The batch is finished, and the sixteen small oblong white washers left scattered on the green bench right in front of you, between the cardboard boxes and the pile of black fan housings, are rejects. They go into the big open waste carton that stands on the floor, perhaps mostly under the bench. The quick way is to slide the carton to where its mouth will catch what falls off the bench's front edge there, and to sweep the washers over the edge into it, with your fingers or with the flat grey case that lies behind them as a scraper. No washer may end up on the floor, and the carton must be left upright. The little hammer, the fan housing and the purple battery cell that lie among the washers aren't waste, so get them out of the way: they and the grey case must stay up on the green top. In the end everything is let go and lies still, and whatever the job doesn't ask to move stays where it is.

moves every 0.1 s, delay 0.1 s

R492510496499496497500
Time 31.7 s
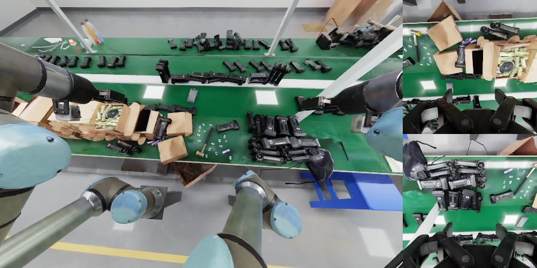C564 R596588317501590544400498507087 L414583328504588547400499509087

R483520491498492494500
R468537483495484488500
R460546479494479484500
R453555476493475482500
R453556475494475482500
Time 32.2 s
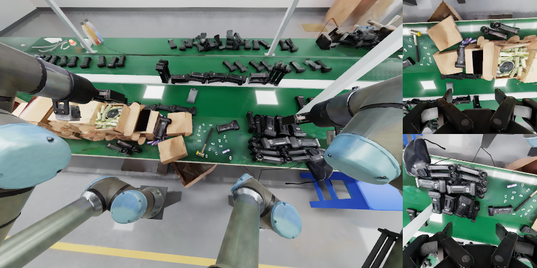C564 R585601311507592539402513487087 L414583328504588547400499509087

R452556475493476482500
R452556475493476481500
R452556475493476481500
R452557475493475482500
R452556475493475482500
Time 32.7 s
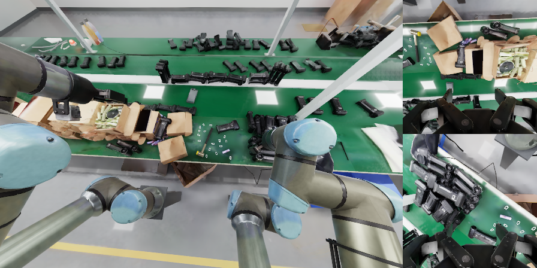C564 R563627300520592534422536449087 L414583328504588547400499509087

R452556475493475482500
R452556475494476482500
R452557475493476482500
R452557475493476481500
R452557475493475481500
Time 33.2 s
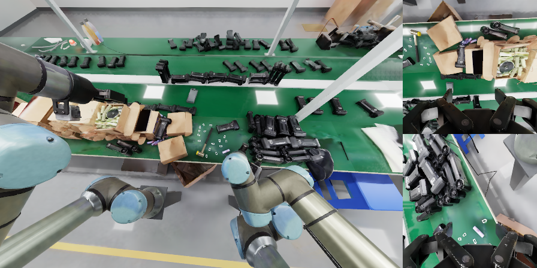C564 R542652289532588535459546421087 L414583328504588547400499509087

R452557475493475481500
R453557476493476482500
R453558477494476482500
R454559479495477484500
R455561481497478487500
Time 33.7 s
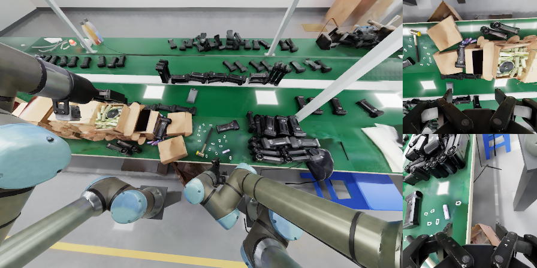C564 R521678278542581540505542409087 L414583328504588547400499509087

R456562484498479490500
R457564485499480491500
R458565486500480491500
R460566486500480492500
R461567487500480492500
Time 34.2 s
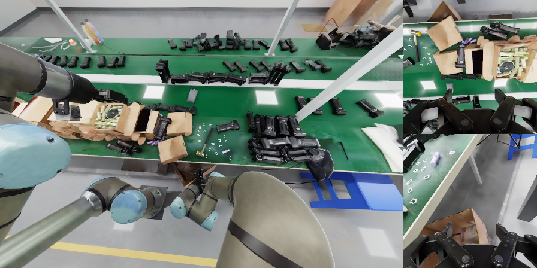C564 R501706270540575552540537416087 L414583328504588547400499509087

R463569489498482495481
R465571490497484497481
R470568492495486500468
R473565493495487500482
R481549496496490500487
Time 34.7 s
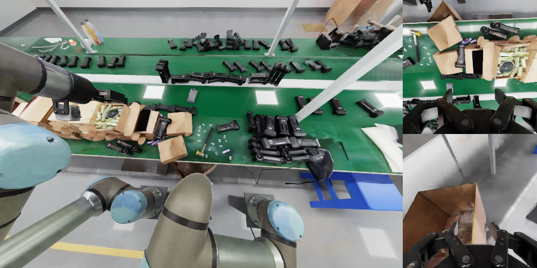C564 R485737266530576559563531429062 L414583328504588547400499509087

R487536497497493500500
R493519498498496500500
R495514499499497500500
R497506500
R499503500
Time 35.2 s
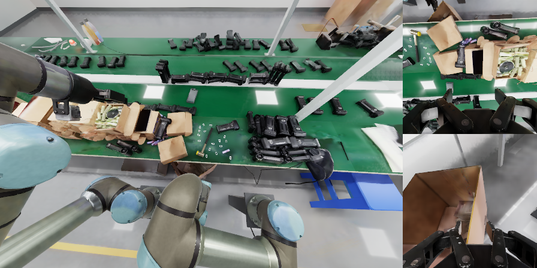C564 R481750265524578558569528434055 L414583328504588547400499509087

hold
hold
R502508506
R504516512
R507526519
R508528521
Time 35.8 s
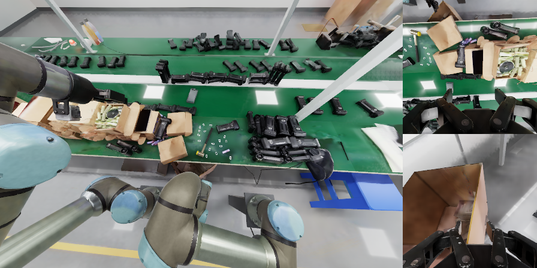C564 R481753267524578558570528434055 L414583328504588547400499509087

R507524518
R505518514
R503511508
R502508507
R501503503500500500460
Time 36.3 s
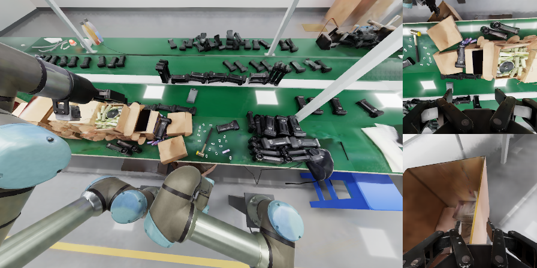C564 R484762274524578558570528434055 L414583328504588547400499509087

R500501502500500500460
R500499500500500500460
R500499500500500500460
R500498500500500500475
R500498501500500501484
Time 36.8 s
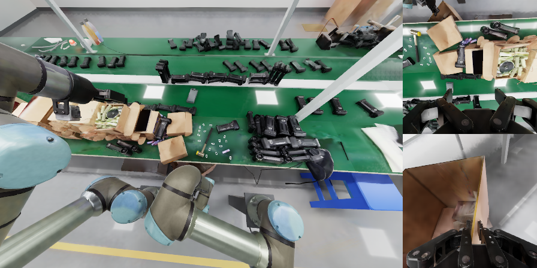C564 R484762274524578558570528434016 L414583328504588547400499509087

R500498501500500500484
R500499501500500501485
R499499500
R499499501
hold
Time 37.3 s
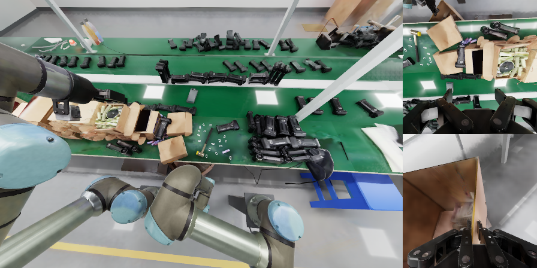C564 R484762274523578558570528434014 L414583328504588547400499509087

hold
hold
hold
hold
hold
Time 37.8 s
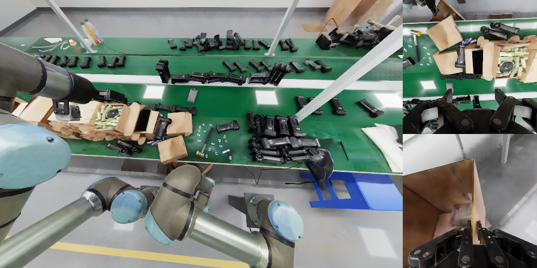C564 R484762274523578558569529434012 L414583328504588547400499509087

R505496496
R511492492
R524492482
R532496476
R539499470
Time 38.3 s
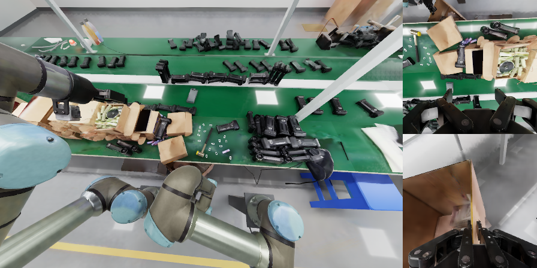C564 R489760271523578558569529434013 L414583328504588547400499509087

R540501470
R541500469
R542501470
R542500469
R542501470
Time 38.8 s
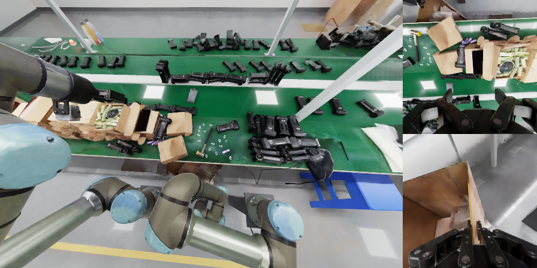C564 R507760257523578558569529434012 L414583328504588547400499509087

R541500470
R541501470
R533502475
R526503481
R516503489
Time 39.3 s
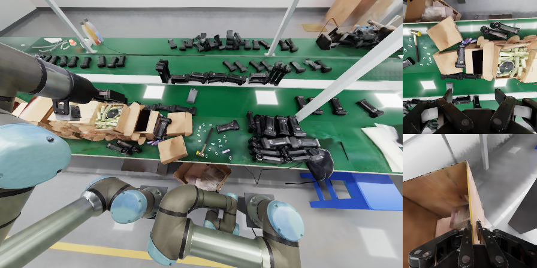C564 R524760245523578558569529434012 L414583328504588547400499509087

R512502492
R506501496500500499530
R504501497500500499530
R502500499500500499530
R500500499500500500521
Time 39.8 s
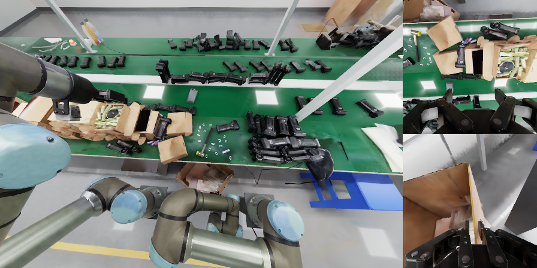C564 R528761242523578558569529434033 L414583328504588547400499509087

R501500499499500500509
R501501499
hold
hold
hold
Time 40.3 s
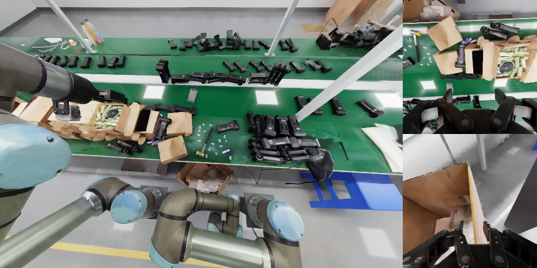C564 R528761242523578558570528434042 L414583328504588547400499509087

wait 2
R497490493
R493480486
R488458483498502499500
R486445486495504497500
R486434505490508494500
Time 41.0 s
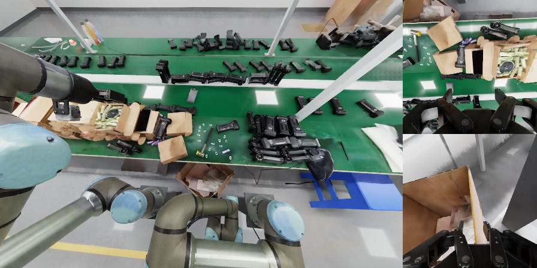C564 R526752238525579556569526433042 L414583328504588547400499509087

R488435522486510493500
R490435537484512491500
R491435537484512491500
R494435537486510493500
R497435537487508495500
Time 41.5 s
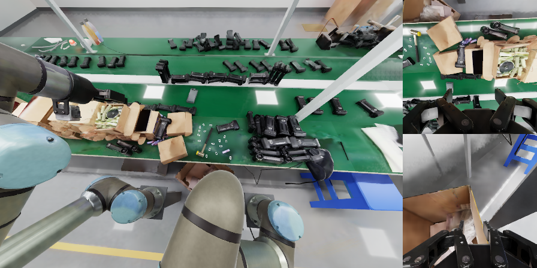C564 R521722249543584533559502419042 L414583328504588547400499509087

R503435537491502499500
R506434538494499503500
R512437539497496505500
R515439541497496505500
R516445546495500510500
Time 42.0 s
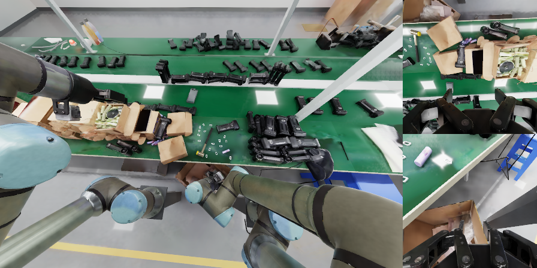C564 R523693266543588522557493418042 L414583328504588547400499509087

R516449551494506516500
R516457558492512521500
R516462561492514522500
R515468560492514521500
R513471556493513520500
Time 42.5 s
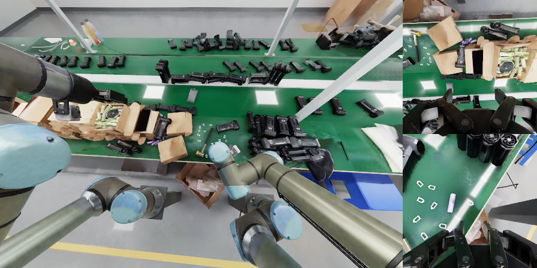C564 R530673290520598508548498412042 L414583328504588547400499509087

R510479541495509515500
R508485529496506511500
R504492515498503505500
R503494511499502504500
R501497505
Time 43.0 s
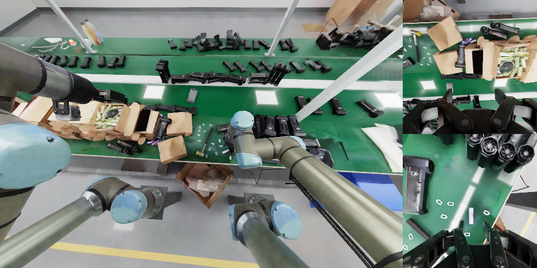C564 R534665305501600500537500407042 L414583328504588547400499509087

R501498502
hold
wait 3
R500511500
R500522500
R501537500499499499500
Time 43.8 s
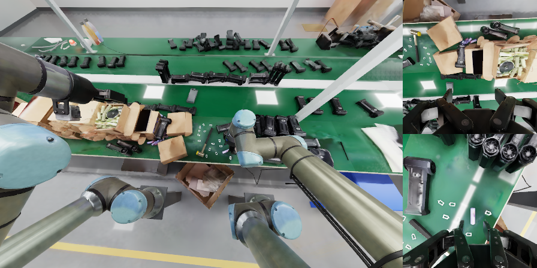C564 R534666306500600501537501407042 L414583328504588547400499509087

R501542499
R501537499
R500527498
R500515499
R500512499
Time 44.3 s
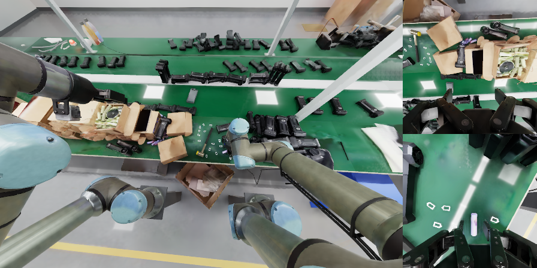C564 R534681306501600500538500407042 L414583328504588547400499509087

R500505499500499500460
R500503499500499500460
R500500499500499500460
R500500499500500500473
R500500499500500500487
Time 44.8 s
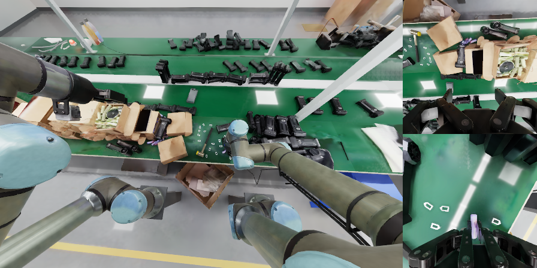C564 R534683306501600500538500408013 L414583328504588547400499509087

R500500499500500500487
R500501499500500500487
hold
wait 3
R500487500
R500474500
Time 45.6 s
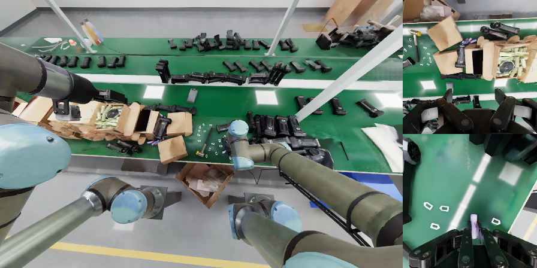C564 R534682306501600500538500408013 L414583328504588547400499509087

R497455512
R495447523
R488461547
R484482563500499500490
R481500574500498500490
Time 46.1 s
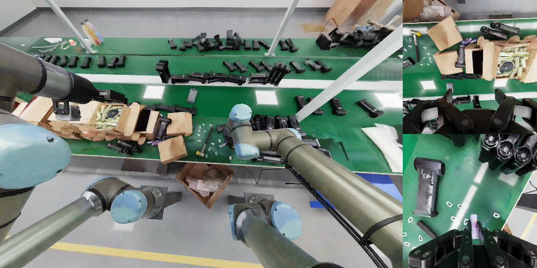C564 R532666316501600500539500408013 L414583328504588547400499509087

R482499575
R482500574500498500490
R481500575
R481501574500498500490
R481500574500498500490
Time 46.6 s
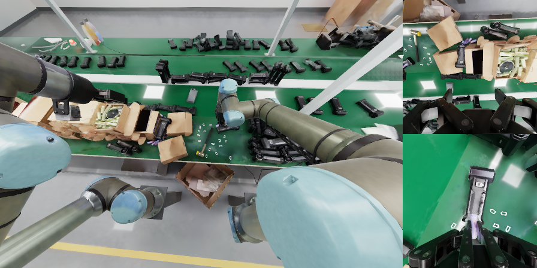C564 R523666350501600500541500409013 L414583328504588547400499509087

R481500574
R481500574500498500490
R482509571500498501490
R482516569
R488537546
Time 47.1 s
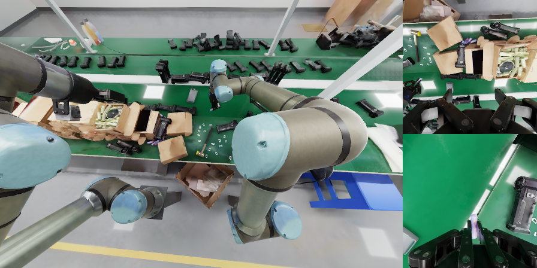C564 R515667383500600500544500410013 L414583328504588547400499509087

R493550525
R499549505
R499535502
R500520500
R500514500
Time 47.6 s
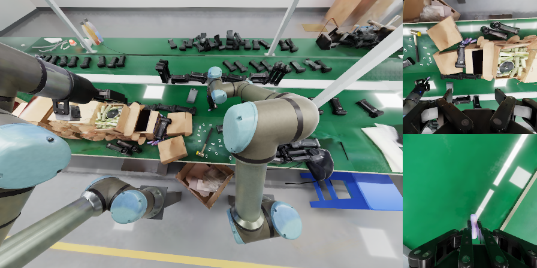C564 R513684392500600500544500410013 L414583328504588547400499509087

R500507500500499500520
R500503500500499500520
R500501500500499500520
R500500500500500500512
hold
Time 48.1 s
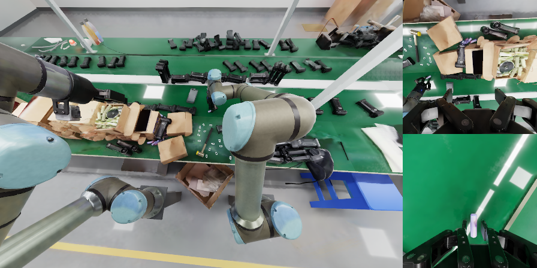C564 R513686392500600500545500411032 L414583328504588547400499509087

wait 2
R500487500
R500474500
R504450494
R508437489500501500500
R523447468500505500523
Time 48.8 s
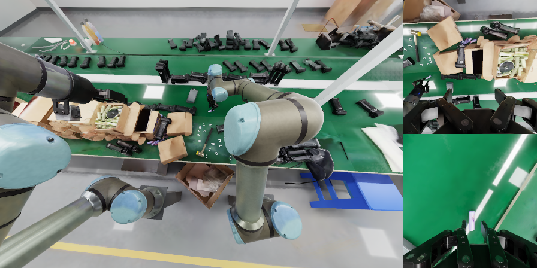C564 R513676391500600500545500410033 L414583328504588547400499509087

R536469451500509500523
R545486437500510500540
R545488438501510500529
R542491441500509500520
R540492445501509499509
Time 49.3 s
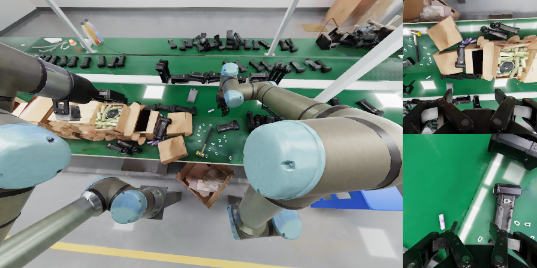C564 R529664368500600499533500406070 L414583328504588547400499509087

R530494459500506499500
R522495471501504500500
R512497485500503500500
R509498489
R504498496
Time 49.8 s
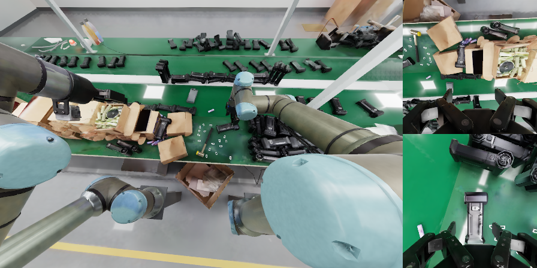C564 R540662352500600500526500403076 L414583328504588547400499509087

R502499497
R500499500
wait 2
R501510500
R502522499
R502539498
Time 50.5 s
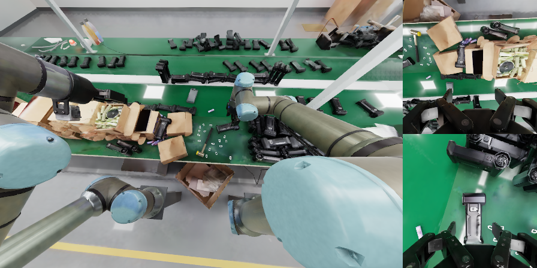C564 R541663351501600500525500403076 L414583328504588547400499509087

R502546497
R502540498
R502529498
R502517499
R501513499
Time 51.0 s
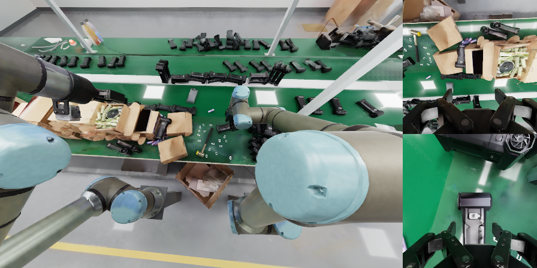C564 R542679351501600500525500403076 L414583328504588547400499509087

R501506499500500501460
R500502500500500501460
R500500499500500500460
R500499500500500500460
R500499500500500500460
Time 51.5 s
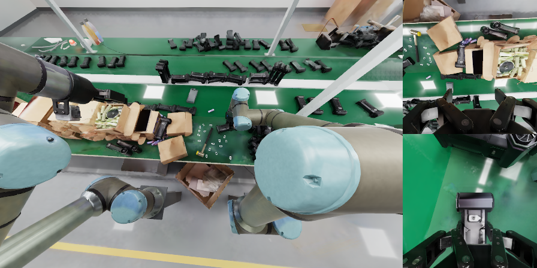C564 R542681350500600500525500403050 L414583328504588547400499509087

R500499501500500500460
R501500501500500500460
hold
hold
hold
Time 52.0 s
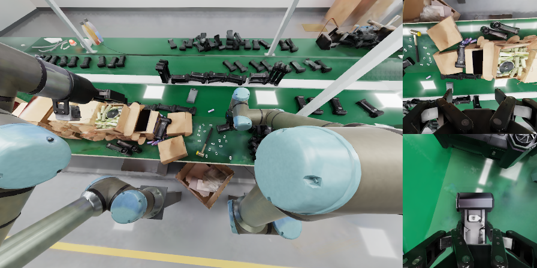C564 R542681351500600500525500403050 L414583328504588547400499509087

hold
R500488501
R500476502
R502474526501508500490
R505483549501516500490
R507494570500523500490
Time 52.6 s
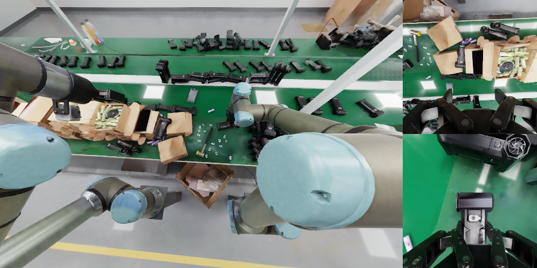C564 R542675355500600500520500402050 L414583328504588547400499509087

R508498572500524500490
R508500574500524500490
R508500574500524499490
R507511561500520500490
R505523548500516500490
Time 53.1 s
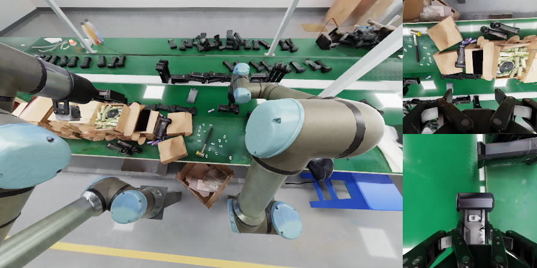C564 R545674388500600500484500401050 L414583328504588547400499509087

R503528523500508500490
R501524512500504500490
R500517500
R499514500
R500507500500500500520
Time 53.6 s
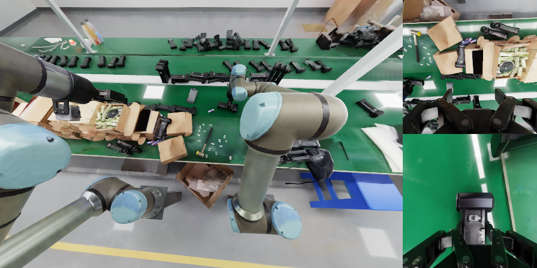C564 R546684397500600500473500404050 L414583328504588547400499509087

R500503500500500500520
R500500499500500500520
R500500499500500500515
hold
hold
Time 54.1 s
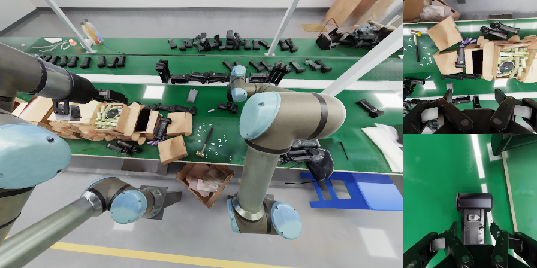C564 R546685397500600500473500404070 L414583328504588547400499509087

hold
R500487500
R500475500
R495457492500504500500
R491449485500509500500
R478461464500523500492
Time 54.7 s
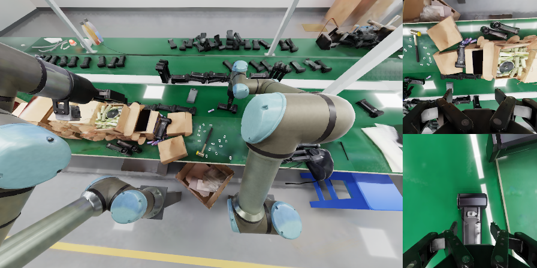C564 R546675395500600500471500404070 L414583328504588547400499509087

R469480448500533500492
R461494436500541500487
R461493437500541500494
R461495436500541500488
R461495436500540500493
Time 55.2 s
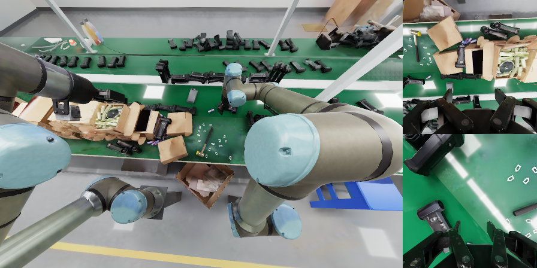C564 R531666371500600500426500433057 L414583328504588547400499509087

R461495436500540500488
R461494436500540500494
R461495436500541500494
R461495436500541500500
R464495441500538500500
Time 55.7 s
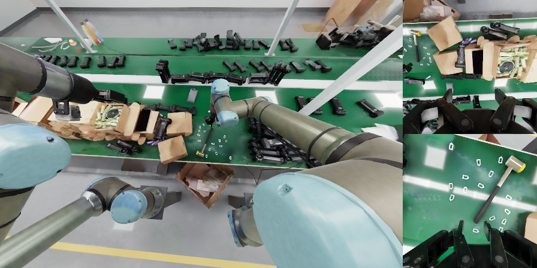C564 R514664342500600500400500490044 L414583328504588547400499509087

R467495445500534500500
R476497460500525500500
R483499471500518500500
R491500485500510500500
R493499489500506500500
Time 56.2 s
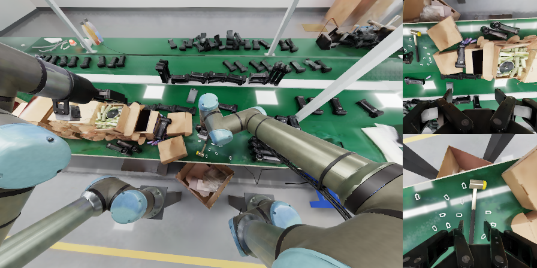C564 R503663323500600500406500533044 L414583328504588547400499509087

R497499495
R498500497
hold
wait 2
R500512499
R500524499
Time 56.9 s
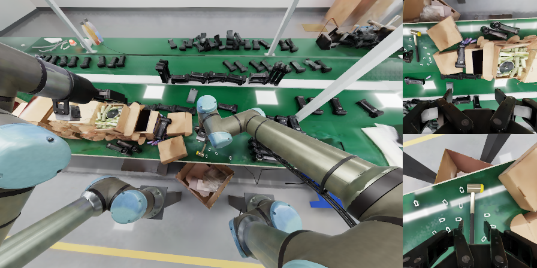C564 R501663321500600500407500536044 L414583328504588547400499509087

R500540499
R500547500
R500541500
R500530500
R500516500
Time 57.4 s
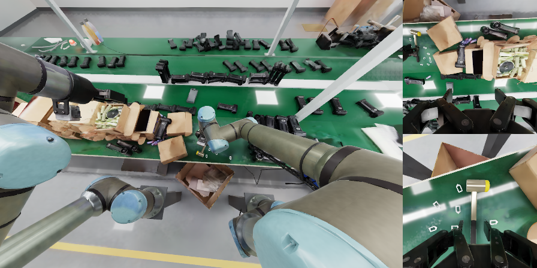C564 R501679321500600500407500536044 L414583328504588547400499509087

R500512499
R500505500500501500460
R500503500500501500460
R500500500500500500460
R500500500500500500471
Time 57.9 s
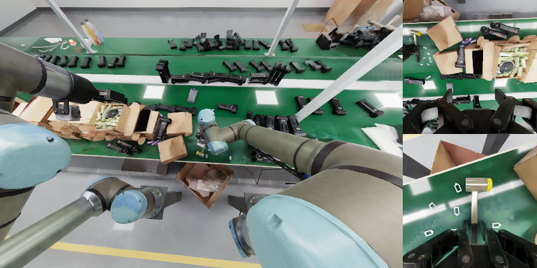C564 R501683321500600500407500537022 L414583328504588547400499509087

R500500500500500500486
R500500500500500499488
R500500500500500500488
R500500500500500500488
hold
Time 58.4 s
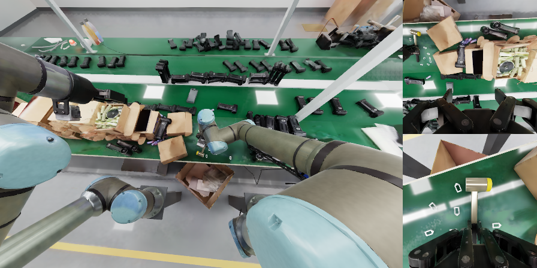C564 R501683321500600500407500537013 L414583328504588547400499509087

hold
hold
R500487500
R500475500
R499463517500499500490
R499463535500498500490
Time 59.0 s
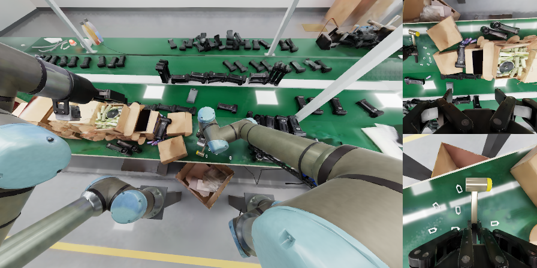C564 R501678321500600500407500537013 L414583328504588547400499509087

R499475559500497500490
R499490567500496500490
R499500574500496500490
R499500574500496500490
R499500575500496500490
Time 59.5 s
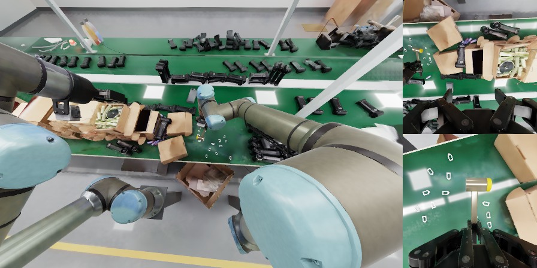C564 R501670347500600500405500532013 L414583328504588547400499509087

R499500575500496500490
R499500574500496500490
R499500574500496500490
R499501574500496500490
R499501575500496500490
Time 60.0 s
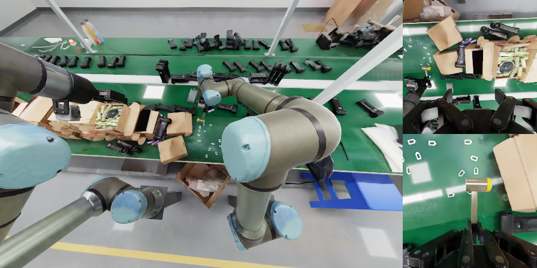C564 R500670381500600500403500526013 L414583328504588547400499509087

R499503574500496500490
R499506573500495500490
R500524552500497500490
R500541532
R500542510
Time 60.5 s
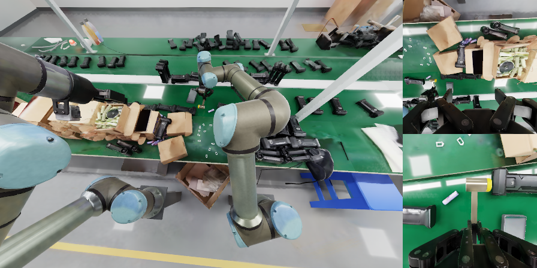C564 R499675410500600500402500520013 L414583328504588547400499509087

R500531506
R500517501
R501514500
R501506500500500500520
R501502500500500500520
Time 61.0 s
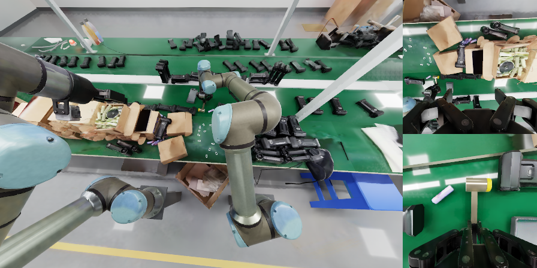C564 R499686412500600500402500520013 L414583328504588547400499509087

R500500500500500500520
R500500501500500500512
hold
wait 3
R500489500
R500478500
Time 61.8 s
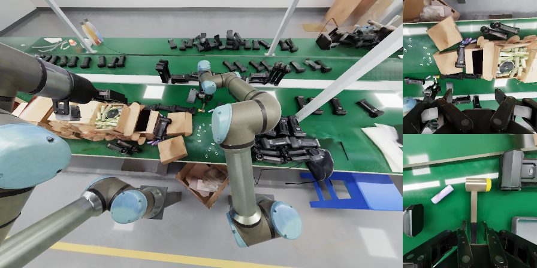C564 R499686412500600500402500520032 L414583328504588547400499509087

R491461506500500500515
R481452513500499500515
R461459525500499501540
R449475531500499500536
R447487532500499500540
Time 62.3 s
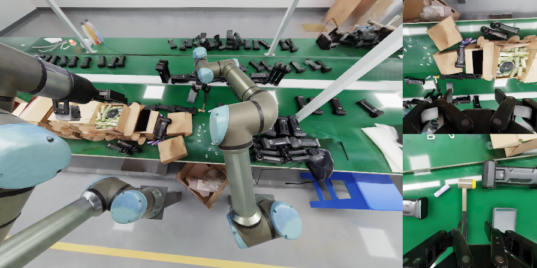C564 R491670418500600500402500519053 L414583328504588547400499509087

R454489527500499500528
R468493519500499500516
R476495514
R487499505502500501500
R493500502
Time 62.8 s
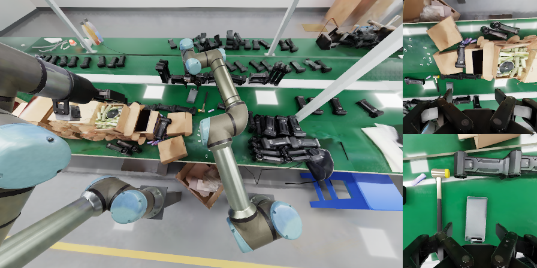C564 R475666428500600501402500518087 L414583328504588547400499509087

R497500499
hold
hold
hold
hold
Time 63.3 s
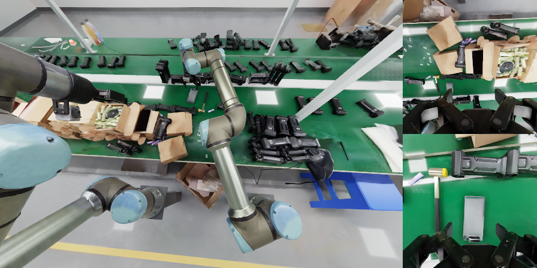C564 R474666429499600501402499518087 L414583328504588547400499509087

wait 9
R500505502499501500500
R499510503499502500500
R499522504499503499500
R500530503498503499500
R501535502498502499500
R500534501
R500529499
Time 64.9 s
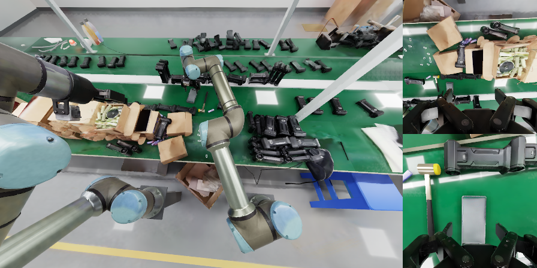C564 R473676429500600500402500522087 L414583328504588547400499509087

R499526496
R498519494
R497512494
R497507498
R499507497
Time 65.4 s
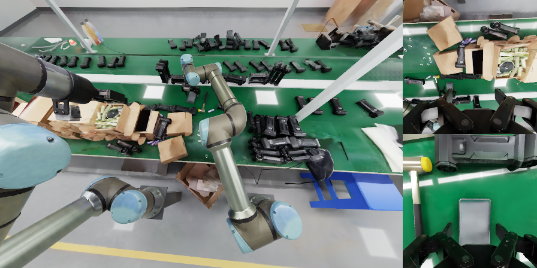C564 R472687428500600499402500522087 L414583328504588547400499509087

R500501500500500500460
R500499500500500500460
R500497501500500500460
R500499500500500500460
R500499500500500500460
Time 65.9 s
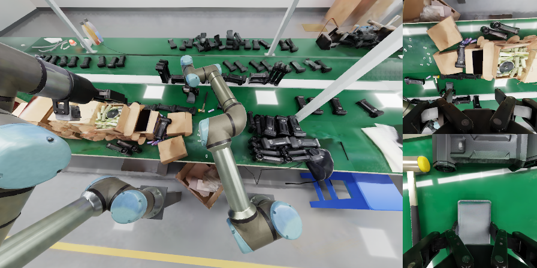C564 R472688427500600499402500522065 L414583328504588547400499509087

R500499500501500500460
R500499500501500500460
hold
hold
hold
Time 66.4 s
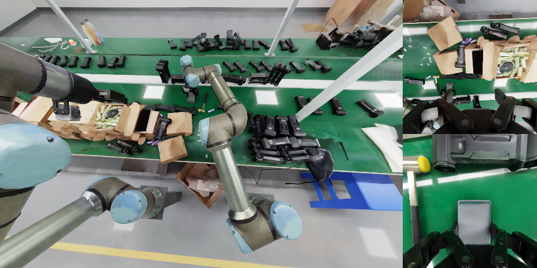C564 R472688427500600500402500522065 L414583328504588547400499509087

hold
hold
hold
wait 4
R503487497
R506475493
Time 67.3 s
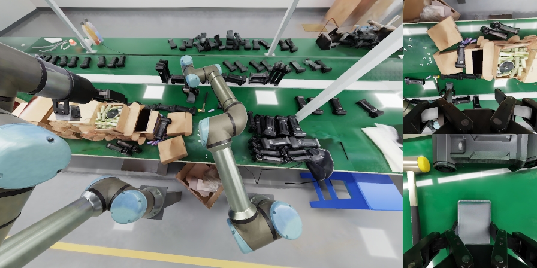C564 R472688427500600500402500522065 L414583328504588547400499509087

R515459481500496500490
R524452472500491500490
R537465456500478500490
R543482448500468500490
R549498440500460500490
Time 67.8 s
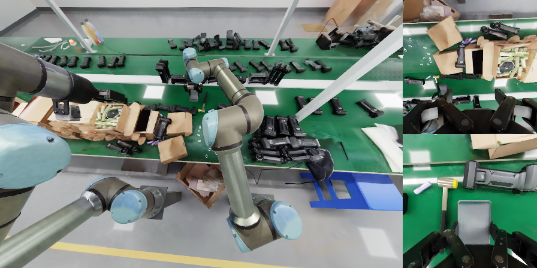C564 R481672415500600500400500505065 L414583328504588547400499509087

R548498441500460500490
R549499440500460500490
R548499440500461500490
R549498440500461500490
R548499440500461500490
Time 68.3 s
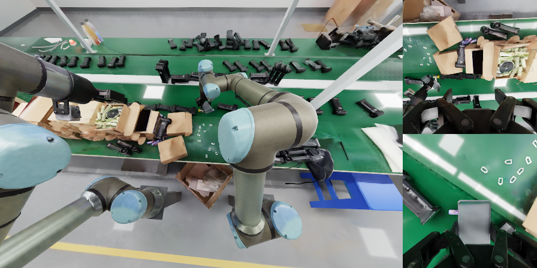C564 R503672387500600500416500446065 L414583328504588547400499509087

R548499440500460500490
R548500440500460500490
R549499441500460500490
R549500440500461500490
R542508449500466501490
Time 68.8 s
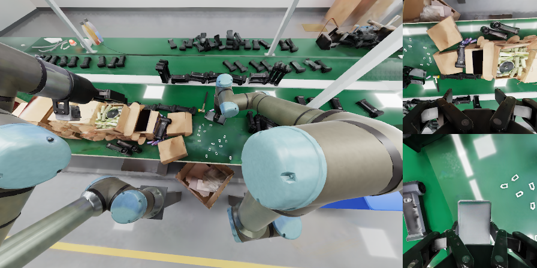C564 R525672360501600500464500407065 L414583328504588547400499509087

R535516456500472501490
R519524477500484500490
R509525489500493500490
R500520501
R500515499
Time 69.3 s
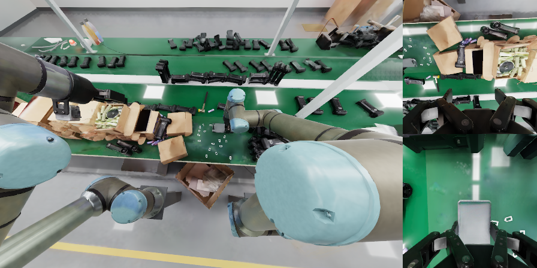C564 R536679346500600500494500400065 L414583328504588547400499509087

R500508500500500500514
R501507500500500500505
R493504500500500500505
R485504500
R485502491
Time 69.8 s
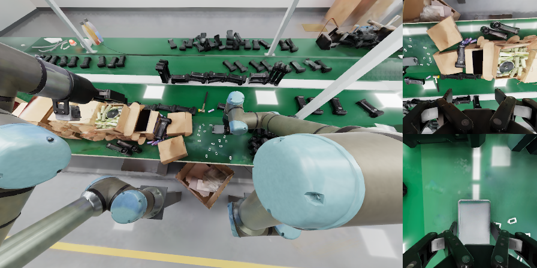C564 R534682346500600501494501400070 L414583328504588547400499509087

R492502484
R497501470
R497501463
R497500456
R498500455
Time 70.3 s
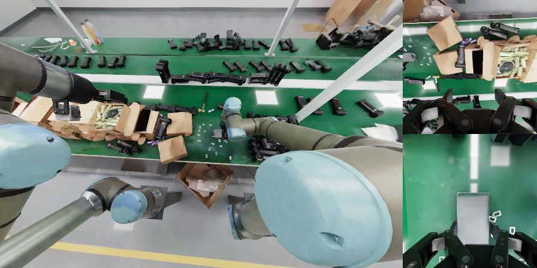C564 R531683336500600500494500400070 L414583328504588547400499509087

R497500454
R497501454
R497501454
R497501454
R497500457
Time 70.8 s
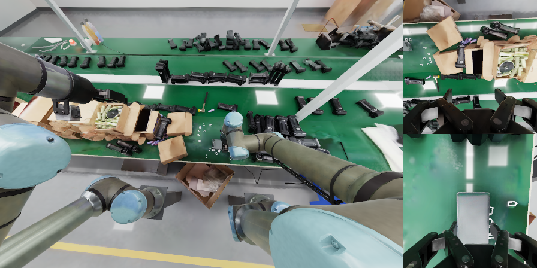C564 R530683315500600500494500400070 L414583328504588547400499509087

R497500460
R498500465
R498501467
R499501472
R499501475
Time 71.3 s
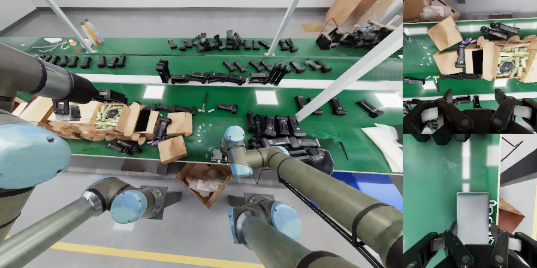C564 R529682299500600501494501400070 L414583328504588547400499509087

R499501482
R499501487
R500501494499500500460
R500500497499500500460
R500500499499500500460
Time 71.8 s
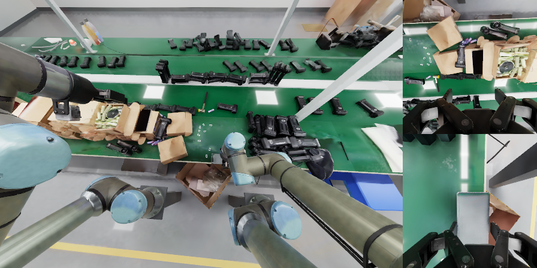C564 R528682292500600501494501400067 L414583328504588547400499509087

R500500499499500500460
R500487504500500500460
R499474509500500500460
R488473535
R479484555
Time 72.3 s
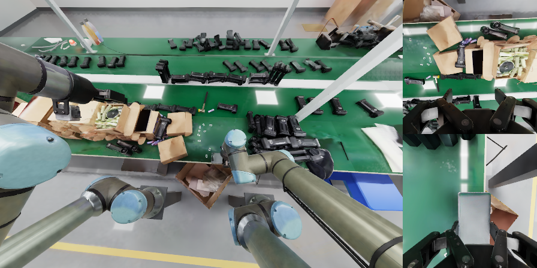C564 R528676296500600500494500400065 L414583328504588547400499509087

R472495568
R473497565
R479498549
R485499535
R492500518
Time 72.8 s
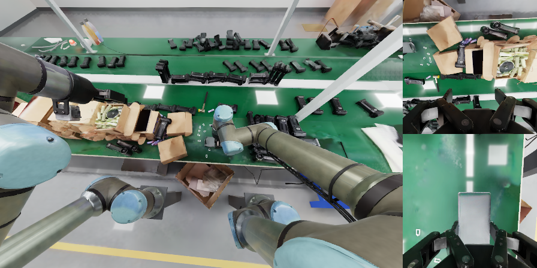C564 R517674320500600500494500400065 L414583328504588547400499509087

R494500513
R498500506
R499500503
hold
hold
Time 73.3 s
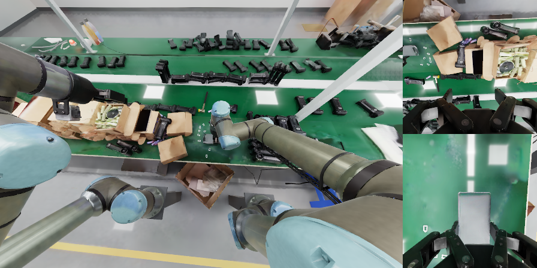C564 R516674324500600500494500400065 L414583328504588547400499509087

R496500514
R492500527
R485500551
R481501563
R477501576
R477501575
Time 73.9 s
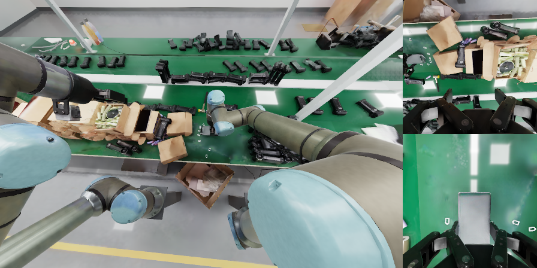C564 R510674343500600500494500400065 L414583328504588547400499509087

R478504572
R480507567
R487516542
R494523520
R499522501
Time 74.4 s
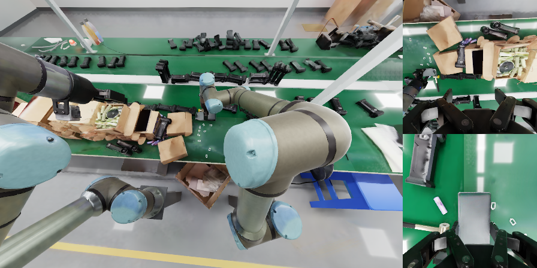C564 R502677371500600500494500400065 L414583328504588547400499509087

R500516500
R500509499500500500514
R500507499500500500505
R499505490500500500505
R499504482
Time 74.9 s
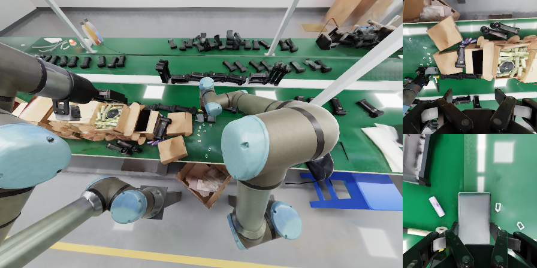C564 R502682371500600500494500400069 L414583328504588547400499509087

R498502467
R497500460
R497500452
R497500451
R497499451
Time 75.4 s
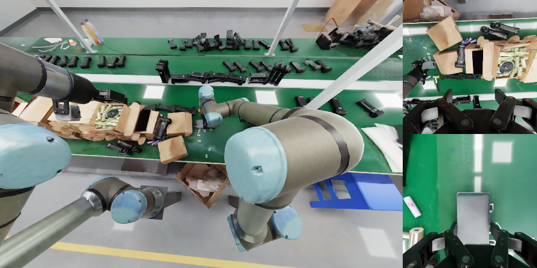C564 R501683355500600500494500400070 L414583328504588547400499509087

R496499450
R496499451
R497500450
R497500451
R497500450
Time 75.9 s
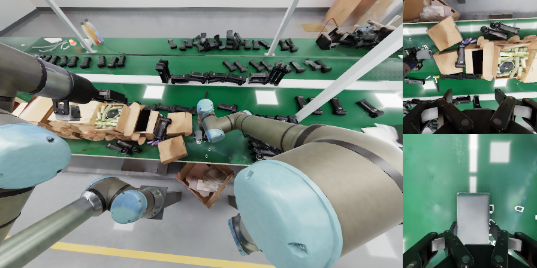C564 R499683331500600500494500400070 L414583328504588547400499509087

R496500451
R497500450
R497500452
R497500453
R497500459
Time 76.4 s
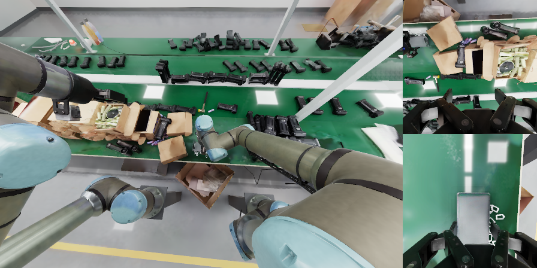C564 R498683311500600500494500400070 L414583328504588547400499509087

R498500463
R499500470
R499500472
R499500480
R499500485
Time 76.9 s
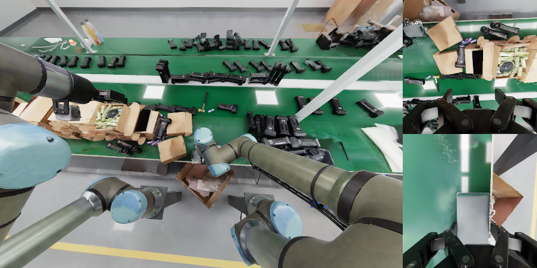C564 R497683297500600500494500400070 L414583328504588547400499509087

R499500493499500500460
R500500496499500500460
R500500499499500500460
R500499500500500500460
R501487504500500500460
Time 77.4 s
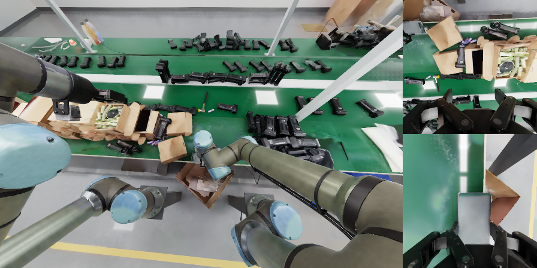C564 R497683294500600499494499400065 L414583328504588547400499509087

R501475508500500500460
R510474533
R517483553
R523493566
R522496562
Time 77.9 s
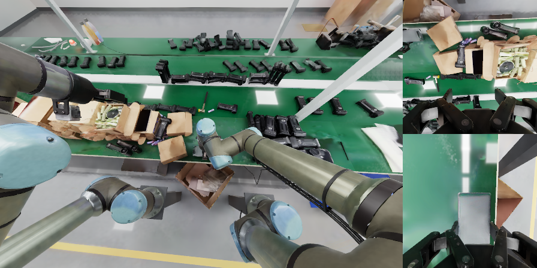C564 R501675307500600500494500400065 L414583328504588547400499509087

R517499547
R512499534
R506500518
R505499513
R503500505
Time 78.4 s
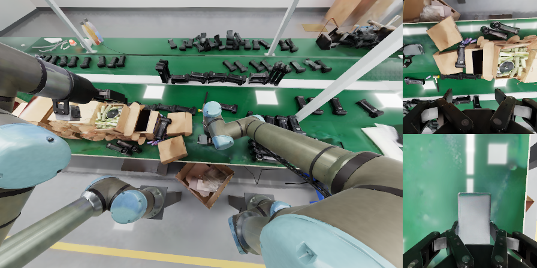C564 R507674324500600500494500400065 L414583328504588547400499509087

R501500503
hold
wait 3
R503500512
R506500525
R512500548
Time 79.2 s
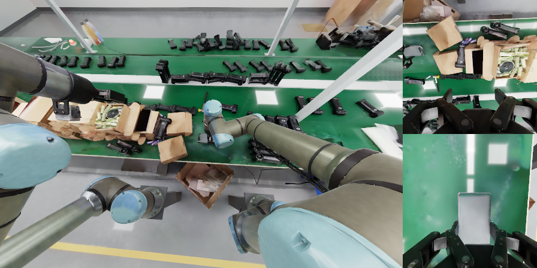C564 R508674327500600500494499400065 L414583328504588547400499509087

R514500560
R515505565
R514510558
R509518535
R504521516
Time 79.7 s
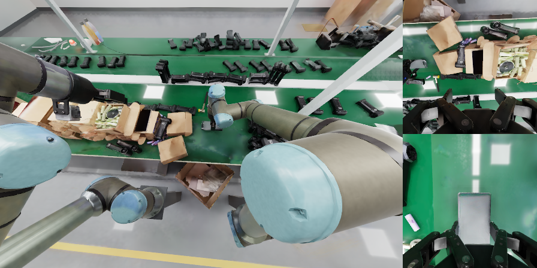C564 R513676352500600500494500400065 L414583328504588547400499509087

R500519500
R500514499
R500507499500500500523
R500503499500500500523
R500501499500500500523
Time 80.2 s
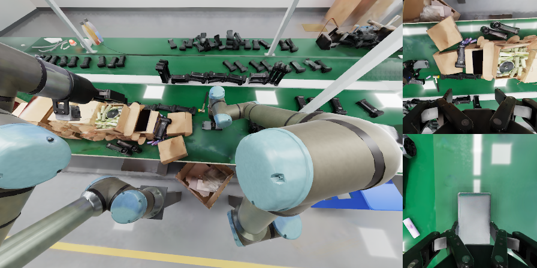C564 R514682354500600500494500400067 L414583328504588547400499509087

R500501498500500500519
R500500499500500500506
hold
hold
hold
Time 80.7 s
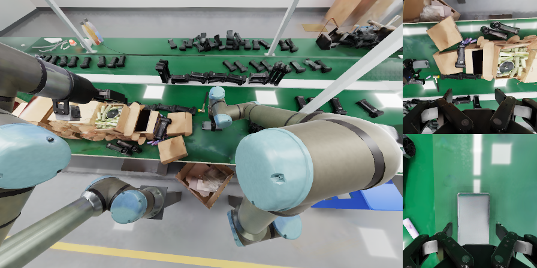C564 R514682354500600500494500400087 L414583328504588547400499509087

R500487500
R500474500
R504450499
R507437498
R526434492
R541442487
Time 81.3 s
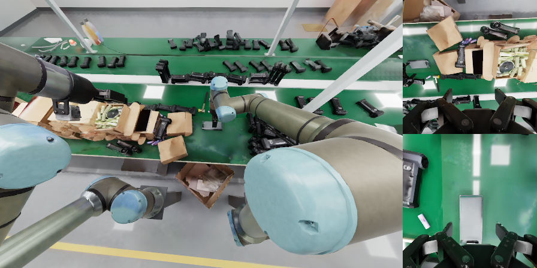C564 R516665353500600500494500400087 L414583328504588547400499509087

R557452482
R560457480
R559462481
R555465481
R540474486
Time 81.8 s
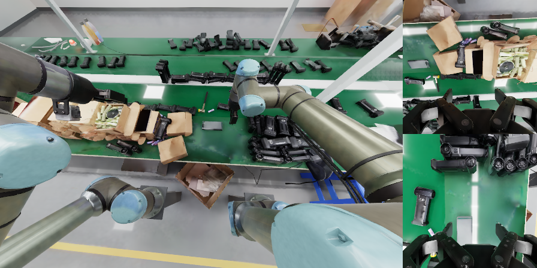C564 R540643345500600500494500400087 L414583328504588547400499509087

R529482490
R516490495
R512493496
R505497498
R502499499
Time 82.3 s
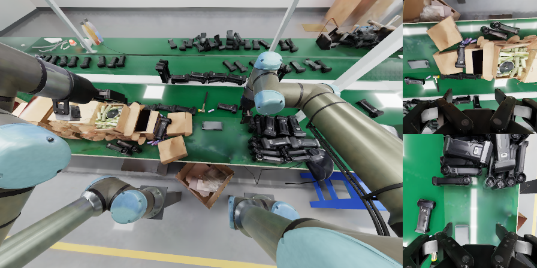C564 R550636342500600500494500400087 L414583328504588547400499509087

hold
hold
hold
hold
hold
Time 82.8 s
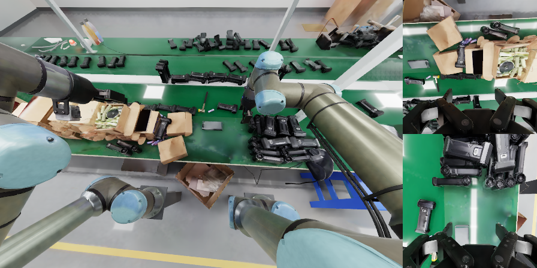C564 R550636342500600500494500400087 L414583328504588547400499509087

hold
hold
hold
hold
hold
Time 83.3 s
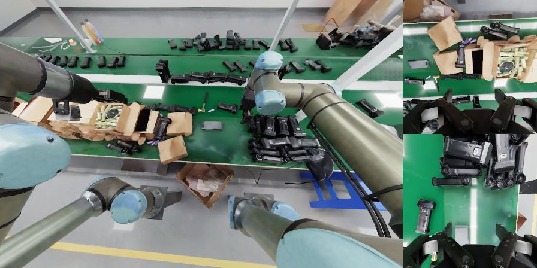C564 R550636342500600500494500400087 L414583328504588547400499509087

hold
hold
hold
hold
hold
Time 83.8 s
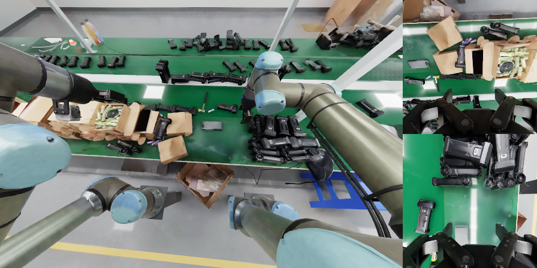C564 R550636342500600500494500400087 L414583328504588547400499509087

done
